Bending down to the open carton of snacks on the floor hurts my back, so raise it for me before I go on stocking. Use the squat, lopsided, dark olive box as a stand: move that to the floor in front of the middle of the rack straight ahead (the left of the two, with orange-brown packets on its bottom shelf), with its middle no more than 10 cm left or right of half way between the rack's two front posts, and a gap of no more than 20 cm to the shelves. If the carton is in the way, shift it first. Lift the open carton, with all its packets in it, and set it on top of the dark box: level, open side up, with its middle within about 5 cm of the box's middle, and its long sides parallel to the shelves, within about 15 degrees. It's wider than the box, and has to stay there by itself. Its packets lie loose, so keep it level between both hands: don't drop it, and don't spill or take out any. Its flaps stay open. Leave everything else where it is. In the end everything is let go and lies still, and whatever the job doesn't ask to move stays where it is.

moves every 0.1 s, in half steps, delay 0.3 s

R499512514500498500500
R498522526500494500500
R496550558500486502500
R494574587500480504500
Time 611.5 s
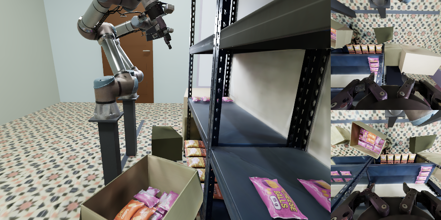C516 R508478488547588496506502600087 L514480653547588498504500600087

R491602617500474504500
R489622641500470506500
R488636655500466506500
R486644665498464506500
R487646669498462506500
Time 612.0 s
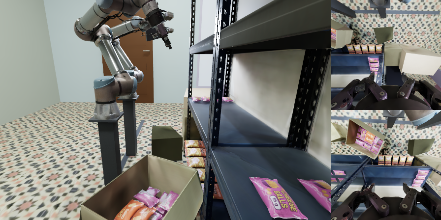C516 R507487497546589500498501600087 L514480653547588498504500600087

R485648672498462506500
R485648672498462506500
R485650672498462506500
R483650672498462506500
R483650672498462506500
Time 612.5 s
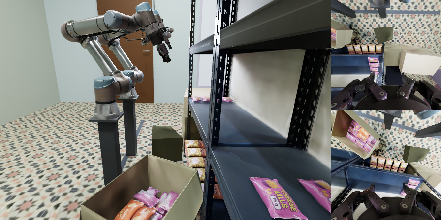C516 R506508522543590508479501598087 L514480653547588498504500600087

R483650674498462506500
R483652674498462506500
R481652674498462504500
R481652674498462504500
R481652672496462504500
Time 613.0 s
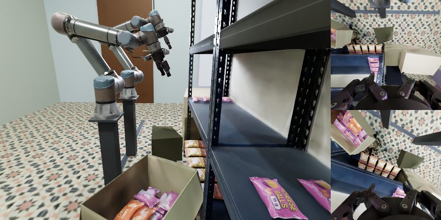C516 R504530547538591515460501592087 L514480653547588498504500600087

R481652672496462504500
R481652672496462506500
R481652672496462506500
R483652672496462506500
R483650672496462504500
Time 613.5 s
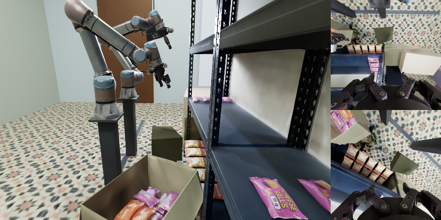C516 R502552573532592521443501582087 L514480653547588498504500600087

R483652672496462504500
R483652672496462504500
R483652672496462504500
R485652672496462504500
R485652672494460502500
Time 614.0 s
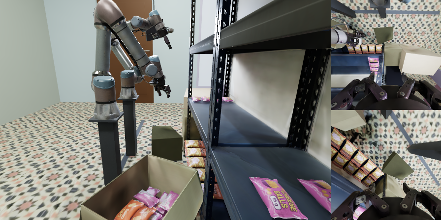C516 R500575599524594525428500569087 L514480653547588498504500600087

R485652672494460502500
R483654672494460502500
R483654672494462502500
R485654672494462502500
R485654672494462502500
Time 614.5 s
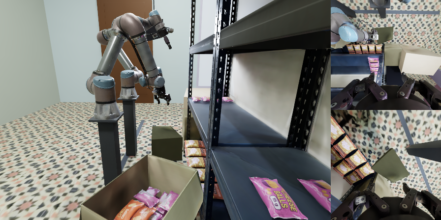C516 R498597625517595527415500553087 L514480653547588498504500600087

R483654670494462502500
R483654670494462502500
R483652670494462502500
R483652670494462502500
R482650666494462502500
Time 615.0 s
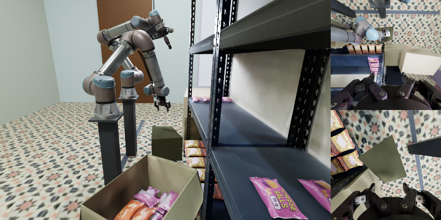C516 R496617648511596527407501537087 L514480653547588498504500600087

R484646662494462502500
R485632646494466502500
R486618629496470502500
R488594601496476500500
R490572577498482500500
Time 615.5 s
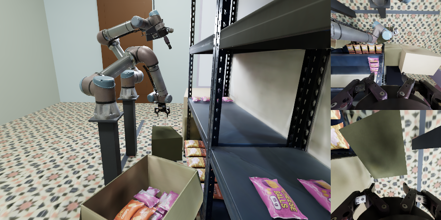C516 R494642676505597526401500516087 L514480653547588498504500600087

R494548549498488500500
R496530528498492500500
R497518514
R498510506
R498506504
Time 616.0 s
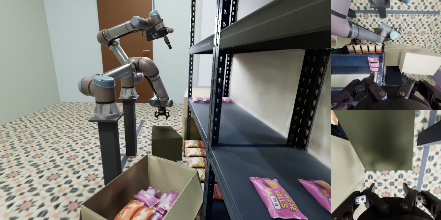C516 R493655691501597524400500504087 L514480653547588498504500600087

R498504502
R498504500
hold
hold
hold
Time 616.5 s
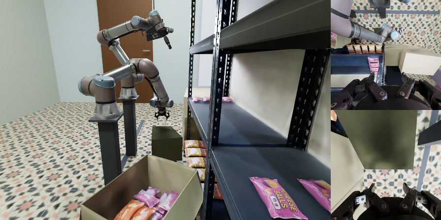C516 R493656692501597524400500503087 L514480653547588498504500600087

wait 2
R510508501
R520520502
R532548504500498500500
R542574505500496500500
R534594499
R525606492
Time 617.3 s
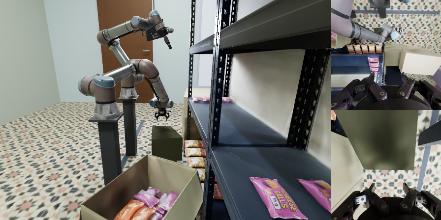C516 R493657693501597524400500502087 L514480653547588498504500600087

R516588477
R511566465502502500500
R509540461
R507522459
R505512460
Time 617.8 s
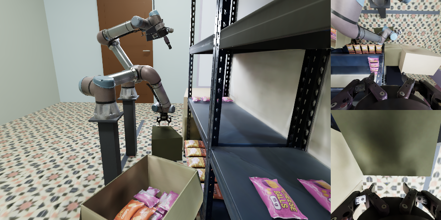C516 R498670692500597524400500501087 L514480653547588498504500600087

R503506462
R505498462500502500500
R507498457
R506498451500504500500
R506498447
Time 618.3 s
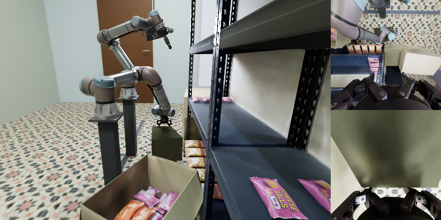C516 R498675686501597524400500502087 L514480653547588498504500600087

R506496443500504500500
R506496441
R505496439500504500500
R505498437
R505498437500506500500
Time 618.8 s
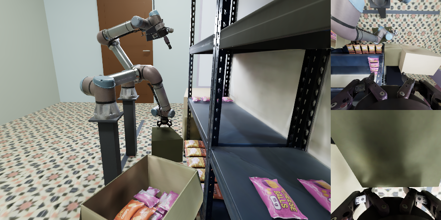C516 R499675679501597524400500503087 L514480653547588498504500600087

R505498435
R505498435
R505498435498504500500
R505496435498504500500
R503496438
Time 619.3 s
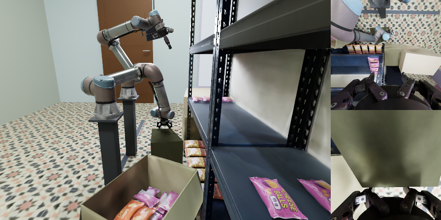C516 R499675670501597525400500505087 L514480653547588498504500600087

R503498436500506500500
R503498436
R503498436
R503498436500504500500
R501498438
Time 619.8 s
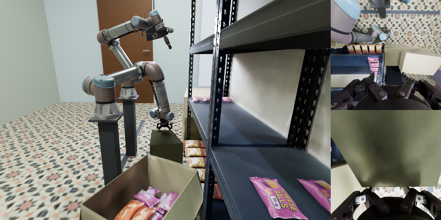C516 R499674660502597524400500507087 L514480653547588498504500600087

R501498438500504500500
R501498438
R501498436500506500500
R501498436
R501498436
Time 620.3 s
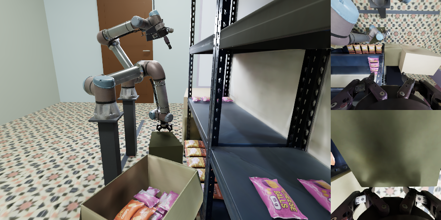C516 R499675652502597524400500509087 L514480653547588498504500600087

R501498436500504500500
R501496438500504500500
R501496438
R499496438500506500500
R499498436
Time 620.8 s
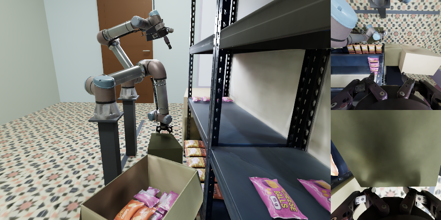C516 R499675642503597524401500511087 L514480653547588498504500600087

R499498436
R499498436498504500500
R499498436
R499498436500504500500
R499498436
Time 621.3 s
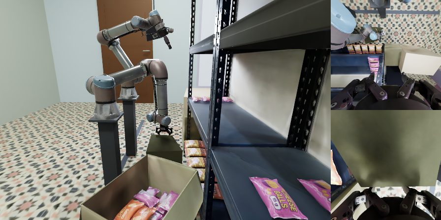C516 R499674633503597524401500513087 L514480653547588498504500600087

R497498436500506500500
R497498436
R495498436
R495500436500504500500
R495500436500504500500
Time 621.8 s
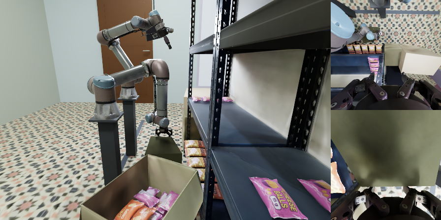C516 R498674623504597524401500515087 L514480653547588498504500600087

R495500436
R493502434498504502500
R493502434498506502500
R493502434
R493502434
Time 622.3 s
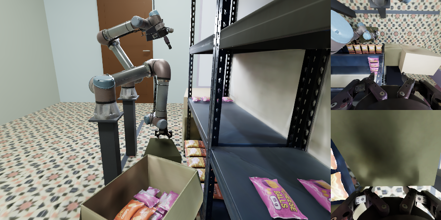C516 R498674614505597524401500517087 L514480653547588498504500600087

R493502434500504500500
R491502434
R491502434500504500500
R489502435
R489502437500506500500
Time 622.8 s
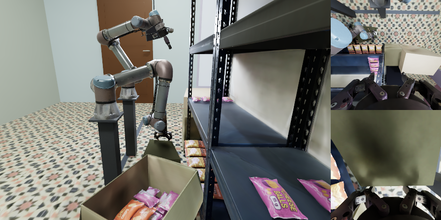C516 R497674604505597524402500519087 L514480653547588498504500600087

R491500436
R492500440
R492500446
R493502460
R496502474
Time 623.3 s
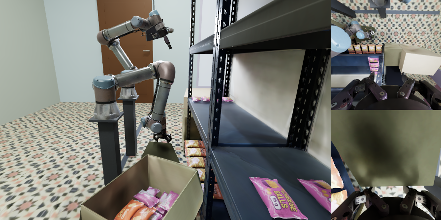C516 R496674595505597524402500521087 L514480653547588498504500600087

R497502484
R497502492
R498502494
R498502496
hold
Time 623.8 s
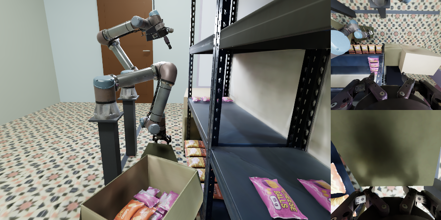C516 R495674590506597524402500522087 L514480653547588498504500600087

hold
R501490508 L499512492500492500460
R501478518 L497522484500482500460
R504440526 L493552466500460502460
R507404534 L490578451500442504490
R510368505500508500500 L487608431500420504468
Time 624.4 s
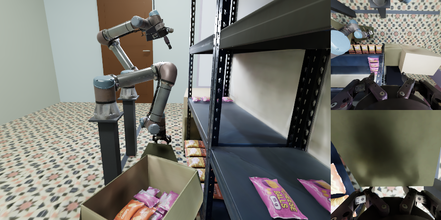C516 R495674590506597524402500522087 L514480653547588498503500600087

R514344477500516500500 L486628419500406504483
R520354422500534500500 L483640409498396504500
R529370377500550500500 L483648403498388502500
R534400339500562500460 L480654399498384502500
R538422317500572500460 L480658395498380502500
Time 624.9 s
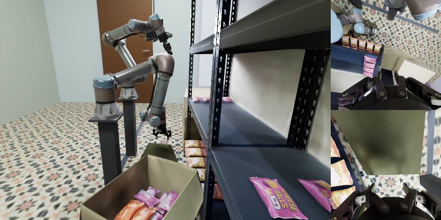C516 R496660591506597524403500525087 L513493645543590512472500596047

R541438302500576500460 L478662393498378502500
R541446296500578500490 L476664394498378502500
R543452292500580498467 L476664394498378502500
R542454290500580498481 L476662395498380502500
R542454290500582498495 L476660395496382502500
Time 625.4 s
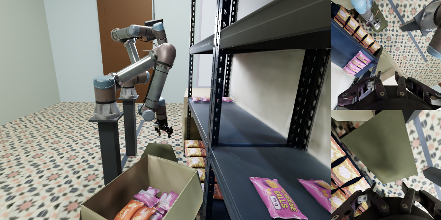C516 R501645568513597520416500554074 L510515630528591531424501565047

R542456290500582498500 L478658395496382502500
R540456288500582498500 L478656393496384500500
R540456288500582498500 L478656393496384500500
R540456286500582498500 L480656393496384498500
R540456286500582498500 L480656393496382498500
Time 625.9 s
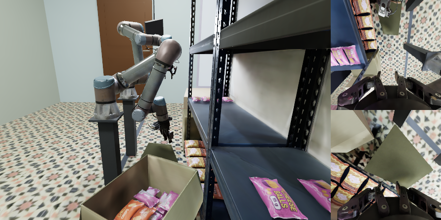C516 R507638537520597513445500583048 L507539614503592540400500508047

R540456286500582498500 L480656393496382498500
R540456286500582498500 L480656393496382496500
R540456286500582498500 L482656391496382496500
R540456286500582498500 L482656393496384496500
R539458293500578500500 L482654395496386496500
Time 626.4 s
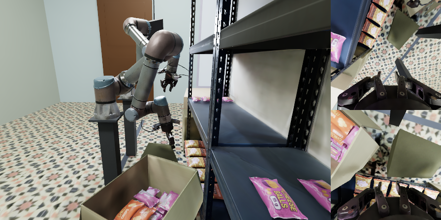C516 R513632505525597504485500599048 L504562598481593532414500449047

R537458299500576500500 L482650397498388496500
R533462319500568500500 L483634409498400496500
R528466341500560498500 L484620419498410498500
R523472376500546498500 L487594437500430498500
R519478404500536498500 L490572451500446498500
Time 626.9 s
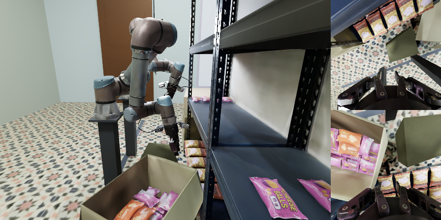C516 R519626474524597493526500597048 L502585582470594514458500409047

R513484437500524498500 L494548468500466500500
R509490461500514500500 L495528480500480500500
R504494478500508500500 L497516490500488500500
R503496488 L498508496
R501496492 L498504498
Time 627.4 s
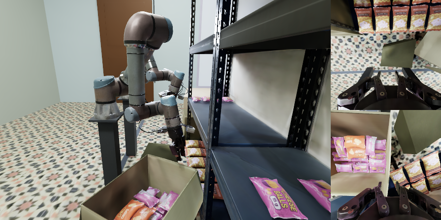C516 R522623457522597488548500588048 L500599573468595503492500400047

R502496494
R502496496
hold
hold
hold
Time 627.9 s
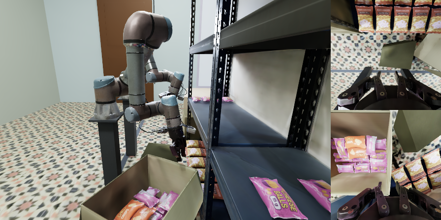C516 R522622455522597488550500587048 L500600572468595501496500400047

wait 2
R502512502
R504524504
R509548507
R513568511
R513584509
R511594507
R506594506
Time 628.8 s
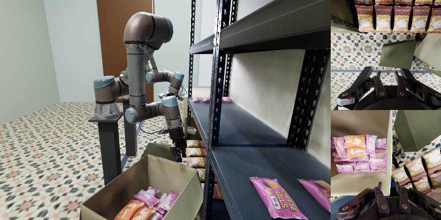C516 R523624455522597487550500587048 L500600572468595502496500400047

R502592506
R500576504500500500484
R498560504500500500484
R498540502500500500484
R498526502
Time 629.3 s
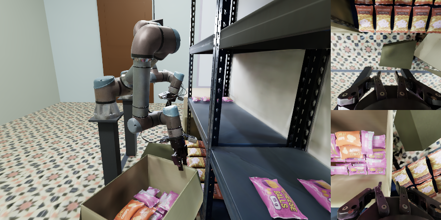C516 R525637455522597487550500587048 L500600572468595502496500400047

R498514502500500500490
R498508502
R498506502
R498504502
R498504502
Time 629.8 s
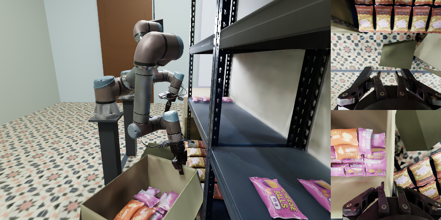C516 R525643456522597487550500587032 L500600572468595502496500400047

hold
R500500502500500500468
R500498500500500500468
R500498500500500500468
R500496500
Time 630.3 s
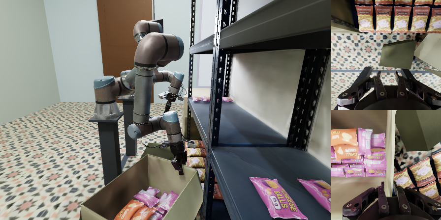C516 R525643456522597487550500587032 L500600572468595502496500400047

R502496500500500500475
R500496498500500500487
R500498498500500500487
R502498498500500500487
hold
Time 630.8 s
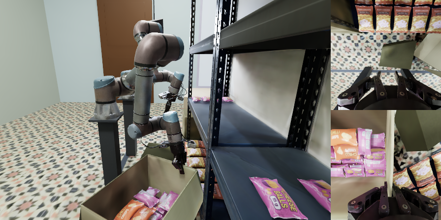C516 R524643456522597487550500587013 L500600572468595501496500400047

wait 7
R492498503
R486494503500498500490
R474492504500494500490
R464490505500490500490
R456492505500488500490
R450494508500486500490
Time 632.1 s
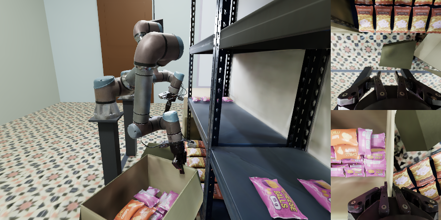C516 R524643456522597488550500587013 L500600572468595501496500400047

R451496512500486500490
R449500516500484500490
R456502527500484502490
R463502535500484502490
R472502550500482502490
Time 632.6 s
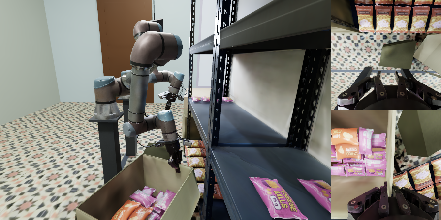C516 R518641457523597489544500590013 L500600572468595501496500400047

R481502564500482500490
R488502579500480500490
R491502593500478500490
R492502601500476500490
R492502605500474500490
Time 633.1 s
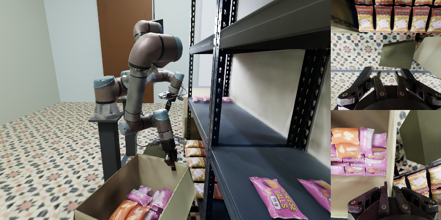C516 R513642462524597491536500593013 L500600572468595501496500400047

R490502607500474500490
R488500607500474500490
R486500607500474500490
R484500608500474502490
R482502606500474502490
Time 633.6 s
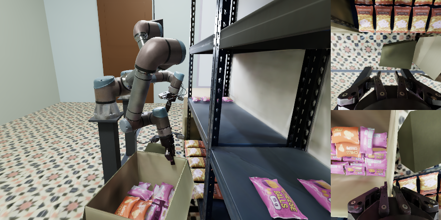C516 R513642476525597493524500597013 L500600572468595501496500400047

R482502606500474502490
R483506594502476502490
R484510583502478500490
R487512565502484500490
R490514551500488500490
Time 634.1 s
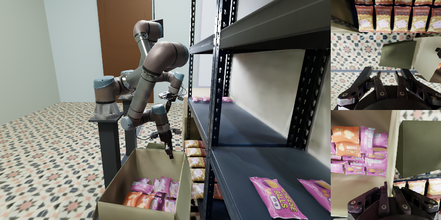C516 R511642492526597497511500599013 L500600572468595501496500400047

R492510533500492500490
R494508521
R495504512
R496504506
R496502504
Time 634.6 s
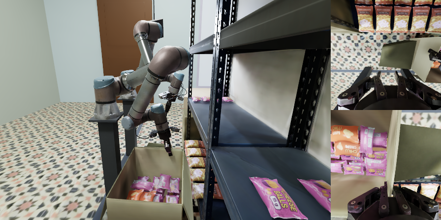C516 R509643501526597499503500600013 L500600572468595501496500400047

R496502504
R496502502
R496502502
R496500502500500502535
R498500502500500502535
R498500502500500502535
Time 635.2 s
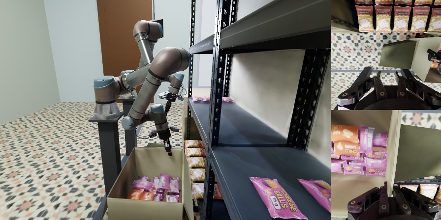C516 R509643502526596499502500600013 L500600572468595501496500400047

R498500502500500502535
R500486500500502500532
R502470498500502500518
R502434496
R502402496
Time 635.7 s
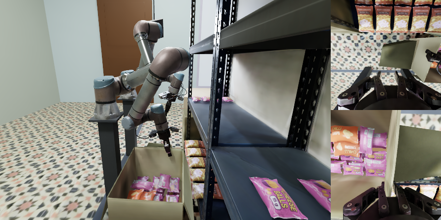C516 R509644503525597499502500600030 L500600572468595501496500400047

R489380463500502502500
R475368430500502506500
R455398383501502510500 L501506486
R440430344501504514500 L502512474500502502500
R428462317501504516500 L503526440
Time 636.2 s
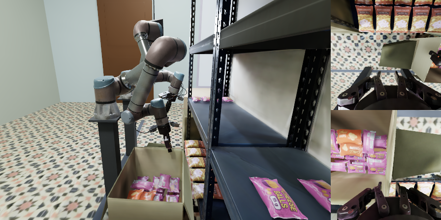C516 R509633501525597499502500600048 L500600572468595501496500400047

R421482301501506516500 L505538409500504504500
R418492292501506518500 L507550381500504506500
R416498288501506518500 L508556363501506508500
R416500286501506518500 L507560351501506508500
R416500284501506518500 L506562345501506508500
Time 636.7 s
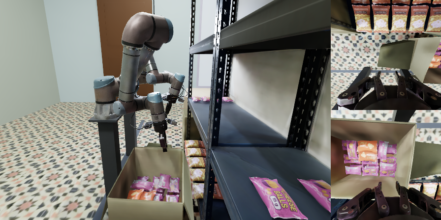C516 R500623479518598499504500600048 L500603566467594502495500400047

R414500284501506518500 L506562341500506506500
R413500282501506518500 L504560339500506506500
R413498282501506518500 L502558337500506506500
R413498282501506518500 L502556337500504506500
R416498288501506518500 L500552336500504504500
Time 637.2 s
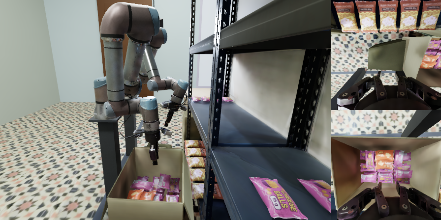C516 R488623447509600500507500600048 L502611544464593503492500400047

R418498292501506518500 L498548336500504504500
R426500315501504516500 L497542348
R434502337501504516500 L495536360500504502500
R448500374501504512500 L496528388
R461500403501502510500 L496522414
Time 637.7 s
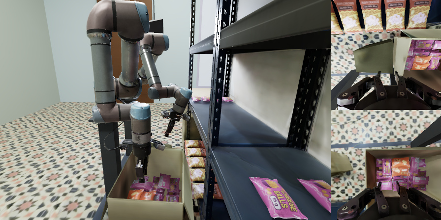C516 R476623415499600500510500599048 L502619519462592504490500401047

R473500436500502506500 L496516444
R483500461 L497510466
R490500479 L497508482
R493500488 L497504490
R496500494 L498504496
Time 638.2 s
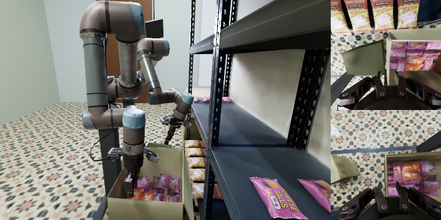C516 R469624397493600501512500599048 L502623504461592505488500401047

R498500496 L498504498
hold
hold
hold
hold
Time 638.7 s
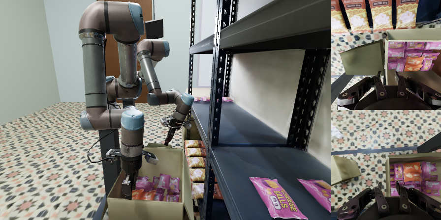C516 R468623395493600501512500599048 L502623502461592505488500401047

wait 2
R502516502 L500514504
R504532502500498500500 L500530506
R506562502 L501558510500498502500
R508584499500496500500 L501580512
R506598500 L501594510
R504604500 L502602506
R502590500500498500484 L502588502500498500484
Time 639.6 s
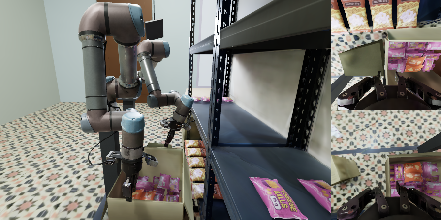C516 R468627395493600501512500599048 L501627502461592505488500401047

R502574500500498500484 L502572502500498500484
R502550498500500500484 L502548502500500500484
R500530498 L502528502
R500516498500500500490 L502516500500500500491
R500508498 L502508500
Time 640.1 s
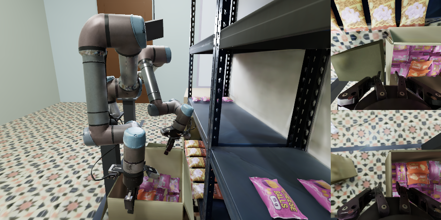C516 R468641395493600501510500599045 L501640503460592504489500401044

hold
hold
hold
R500498500500500500468 L500498500500500500468
R500498500500500500468 L500496500500500500468
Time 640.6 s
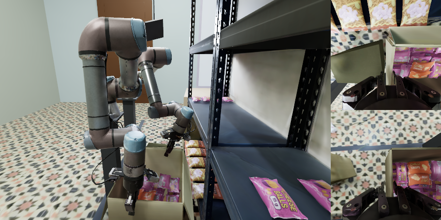C516 R468644395493600501510500599032 L501643503460592505489500401031

R500496500500500500468 L500496500500500500468
L500496500
R500496500500500500475 L500496500500500500476
R500494496498500500487 L500496502500500498486
R502492500498500500487 L500496502500500498486
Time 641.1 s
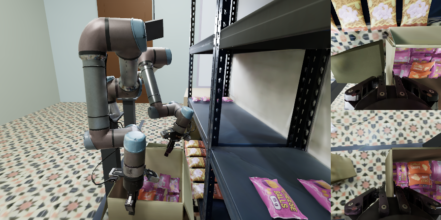C516 R468644395493600501510499599019 L502643503460592504489500401019

R502492498498500500487 L500496500500500498486
R502492496
R502492496
R500494496
R500494496
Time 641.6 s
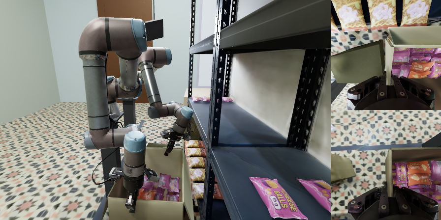C516 R469644396493600502510499599013 L501643503460592504489500401013

R500496496
R500496496
R502486496 L500486500
R504476498 L500476500
R510450497498498500490 L500450500500498500490
R514428497498496500490 L500428500
R520394497500494500490 L500396502500494500490
R522368496500492500490 L498370502500492500490
R524348498500492500490 L496348502500492500490
R522334498500492500490 L494334504500492500490
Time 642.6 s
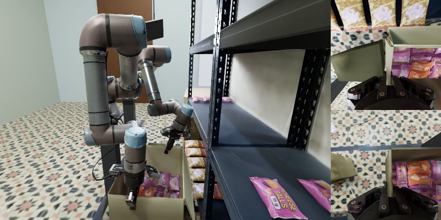C516 R469639395493600501510500600013 L501638503461592504490500401013

R518328501500494500490 L492326507500492500490
R516324503500494500490 L490322507500494500490
R510322505 L489322509500494500490
R506322506500494500490 L487320509
R502330506 L485330509
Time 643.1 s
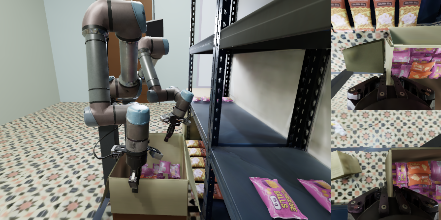C516 R473616395492600501506500600013 L501616504461592503493500400013

R498340506 L483342509500496500490
R496370506 L484372507
R496398506 L486398507
R496432504 L490432505
R498458502 L494458502
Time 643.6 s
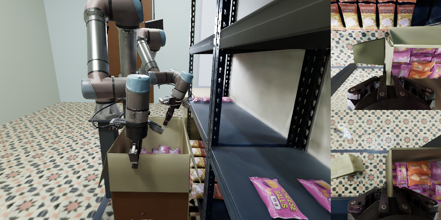C516 R474591396492600501504500600013 L499591505461592502496501400013

R498476500 L496476500
R500488500 L498486498
R500492500 L498492498
R500496498 L500496498
hold
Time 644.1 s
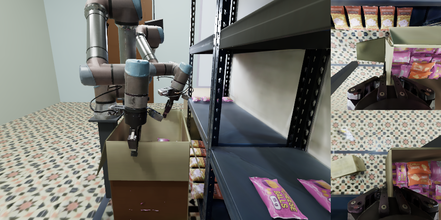C516 R473581396492600501503500600013 L498581506461592502497501400013

hold
L500504498
L500504498
R501500512 L501504510
R502500524 L502504522
R502502552 L502504552
R504502580 L504502578
R505502618 L505500616
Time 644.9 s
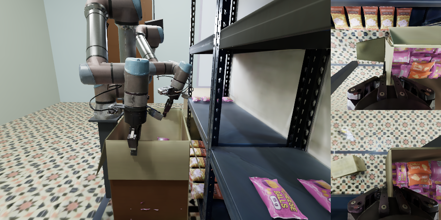C516 R473580396492600500503500600013 L498580506461592502497500400013

R505502648 L505500646
R505502674 L505500672
R506502690 L504500690
R505504700 L505502700
R505504706 L505502704
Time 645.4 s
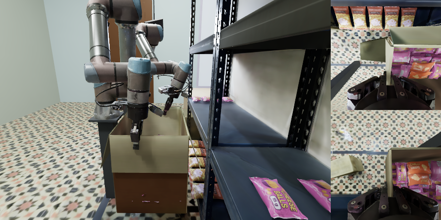C516 R473580406492600500503500600013 L498580516461592502497500400013

R504504708 L505502706
R504504708 L504502708
R504504710 L504502708
R504504710 L504502708
R503504704 L503502704
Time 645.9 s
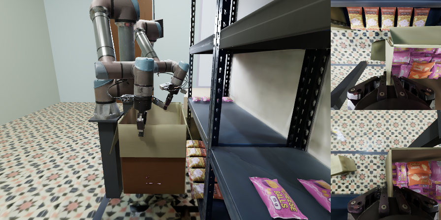C516 R474580438492600500503500600013 L499580548461592502497500400013

R503504698 L503502698
R502504684 L502500682
R501504672 L501500670
R499510650 L499508648
R498516633 L500514630
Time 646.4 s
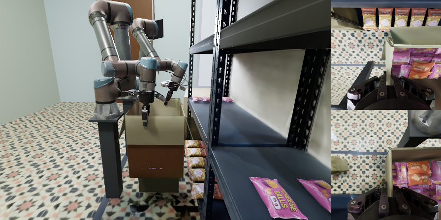C516 R476580468493600500503500600013 L501580578461592501497500400013

R498530600 L497528598
R497542572 L497540572
R499544546 L497542544
R498542528 L498540526
R497530516 L497530516
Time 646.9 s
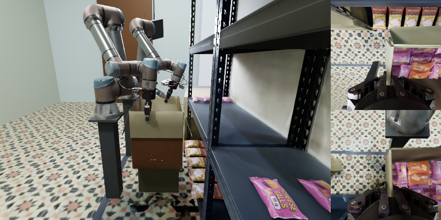C516 R476581489493600500503500600013 L501581599461592501497500400013

R497520510 L499520510
R499512508 L498512506
R498508506 L498508504
R498506506 L496506504
R498504506 L496504504
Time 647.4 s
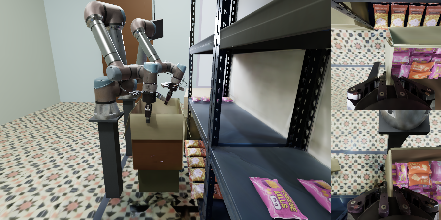C516 R476586493493600500503500600013 L501586603461592501497500400013

R498502504 L496502502
hold
R498502502 L498504502
R498504502 L498506502
R498504502 L498506502
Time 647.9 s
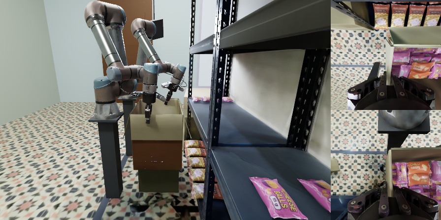C516 R476587494493600500503500600013 L501587603461592502497500400013

R500504502 L498504500
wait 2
R500502502 L498504500
R498504502 L498506500
R498504502 L498506500
L498504500
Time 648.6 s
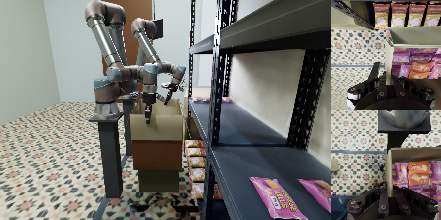C516 R476588494492600500503500600013 L501587603461592502497500400013

hold
hold
hold
hold
R500502502500500500540 L498502500500500502540
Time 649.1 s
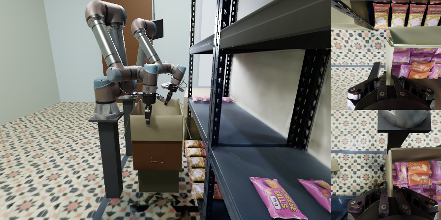C516 R476588494493600500503500600013 L501588603461592502497500400013

R500504502500500500540 L498504500500500502540
R500502502500500500540 L498504500500500502540
R500502502500500500540 L498504500500500502540
R498490500500500500540 L498492502500500500540
R498478500500500500529 L498482502500500500527
R498450500500500500515 L498452502500500500513
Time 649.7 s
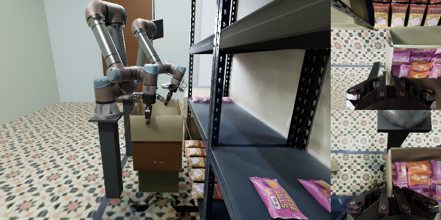C516 R476588494493600500503500600023 L501588603461592501497500400025

R500422498500500500507 L500422502500500500506
R500386498500500500506 L500386502
R500358498 L500358502
R500352500 L498352502
R498352500 L498354502
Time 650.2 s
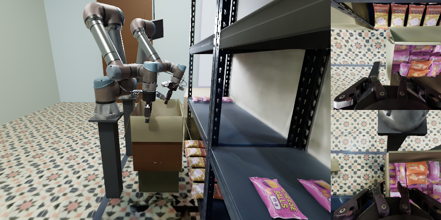C516 R476584494493600500503500600059 L501583603460592501497500400059

R498380502 L498382502
R498404502 L498406502
R498436502 L498438502
R498460500 L498462502
R498478500 L498480502
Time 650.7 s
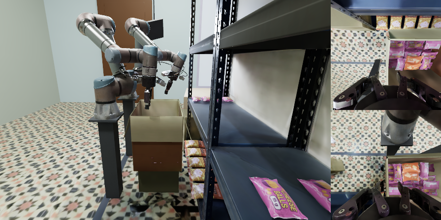C516 R476565494493600500503500600060 L501565603460592501497500400059

R500488500 L498490502
R500494500 L498496502
R500496500
hold
hold
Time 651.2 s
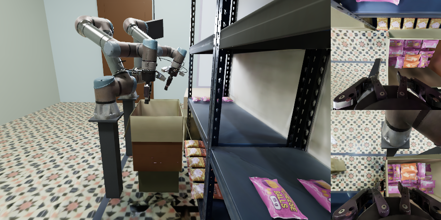C516 R476558494493600500503500600060 L501557603460592501497500400059

L500504500
L500504500
hold
hold
hold
hold
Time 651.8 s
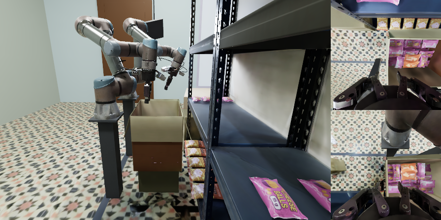C516 R476557494493600500503500600060 L501557604461592501497500400059

hold
hold
hold
hold
hold
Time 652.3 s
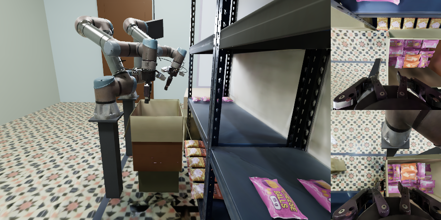C516 R476557494493600500503500600060 L501557604460592501497500400059

hold
hold
hold
hold
hold
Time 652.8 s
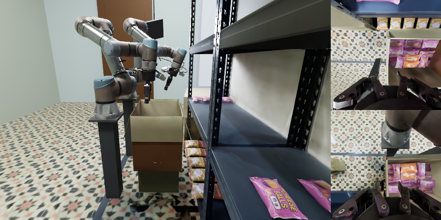C516 R476557494493600500503500600060 L501557604460592501497500400059

hold
hold
hold
hold
hold
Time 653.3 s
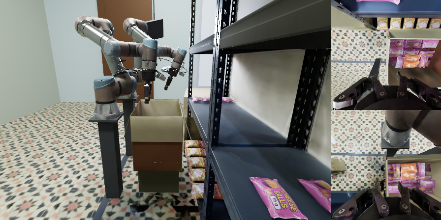C516 R476557494493600500503500600060 L501557604460592501497500400059

done
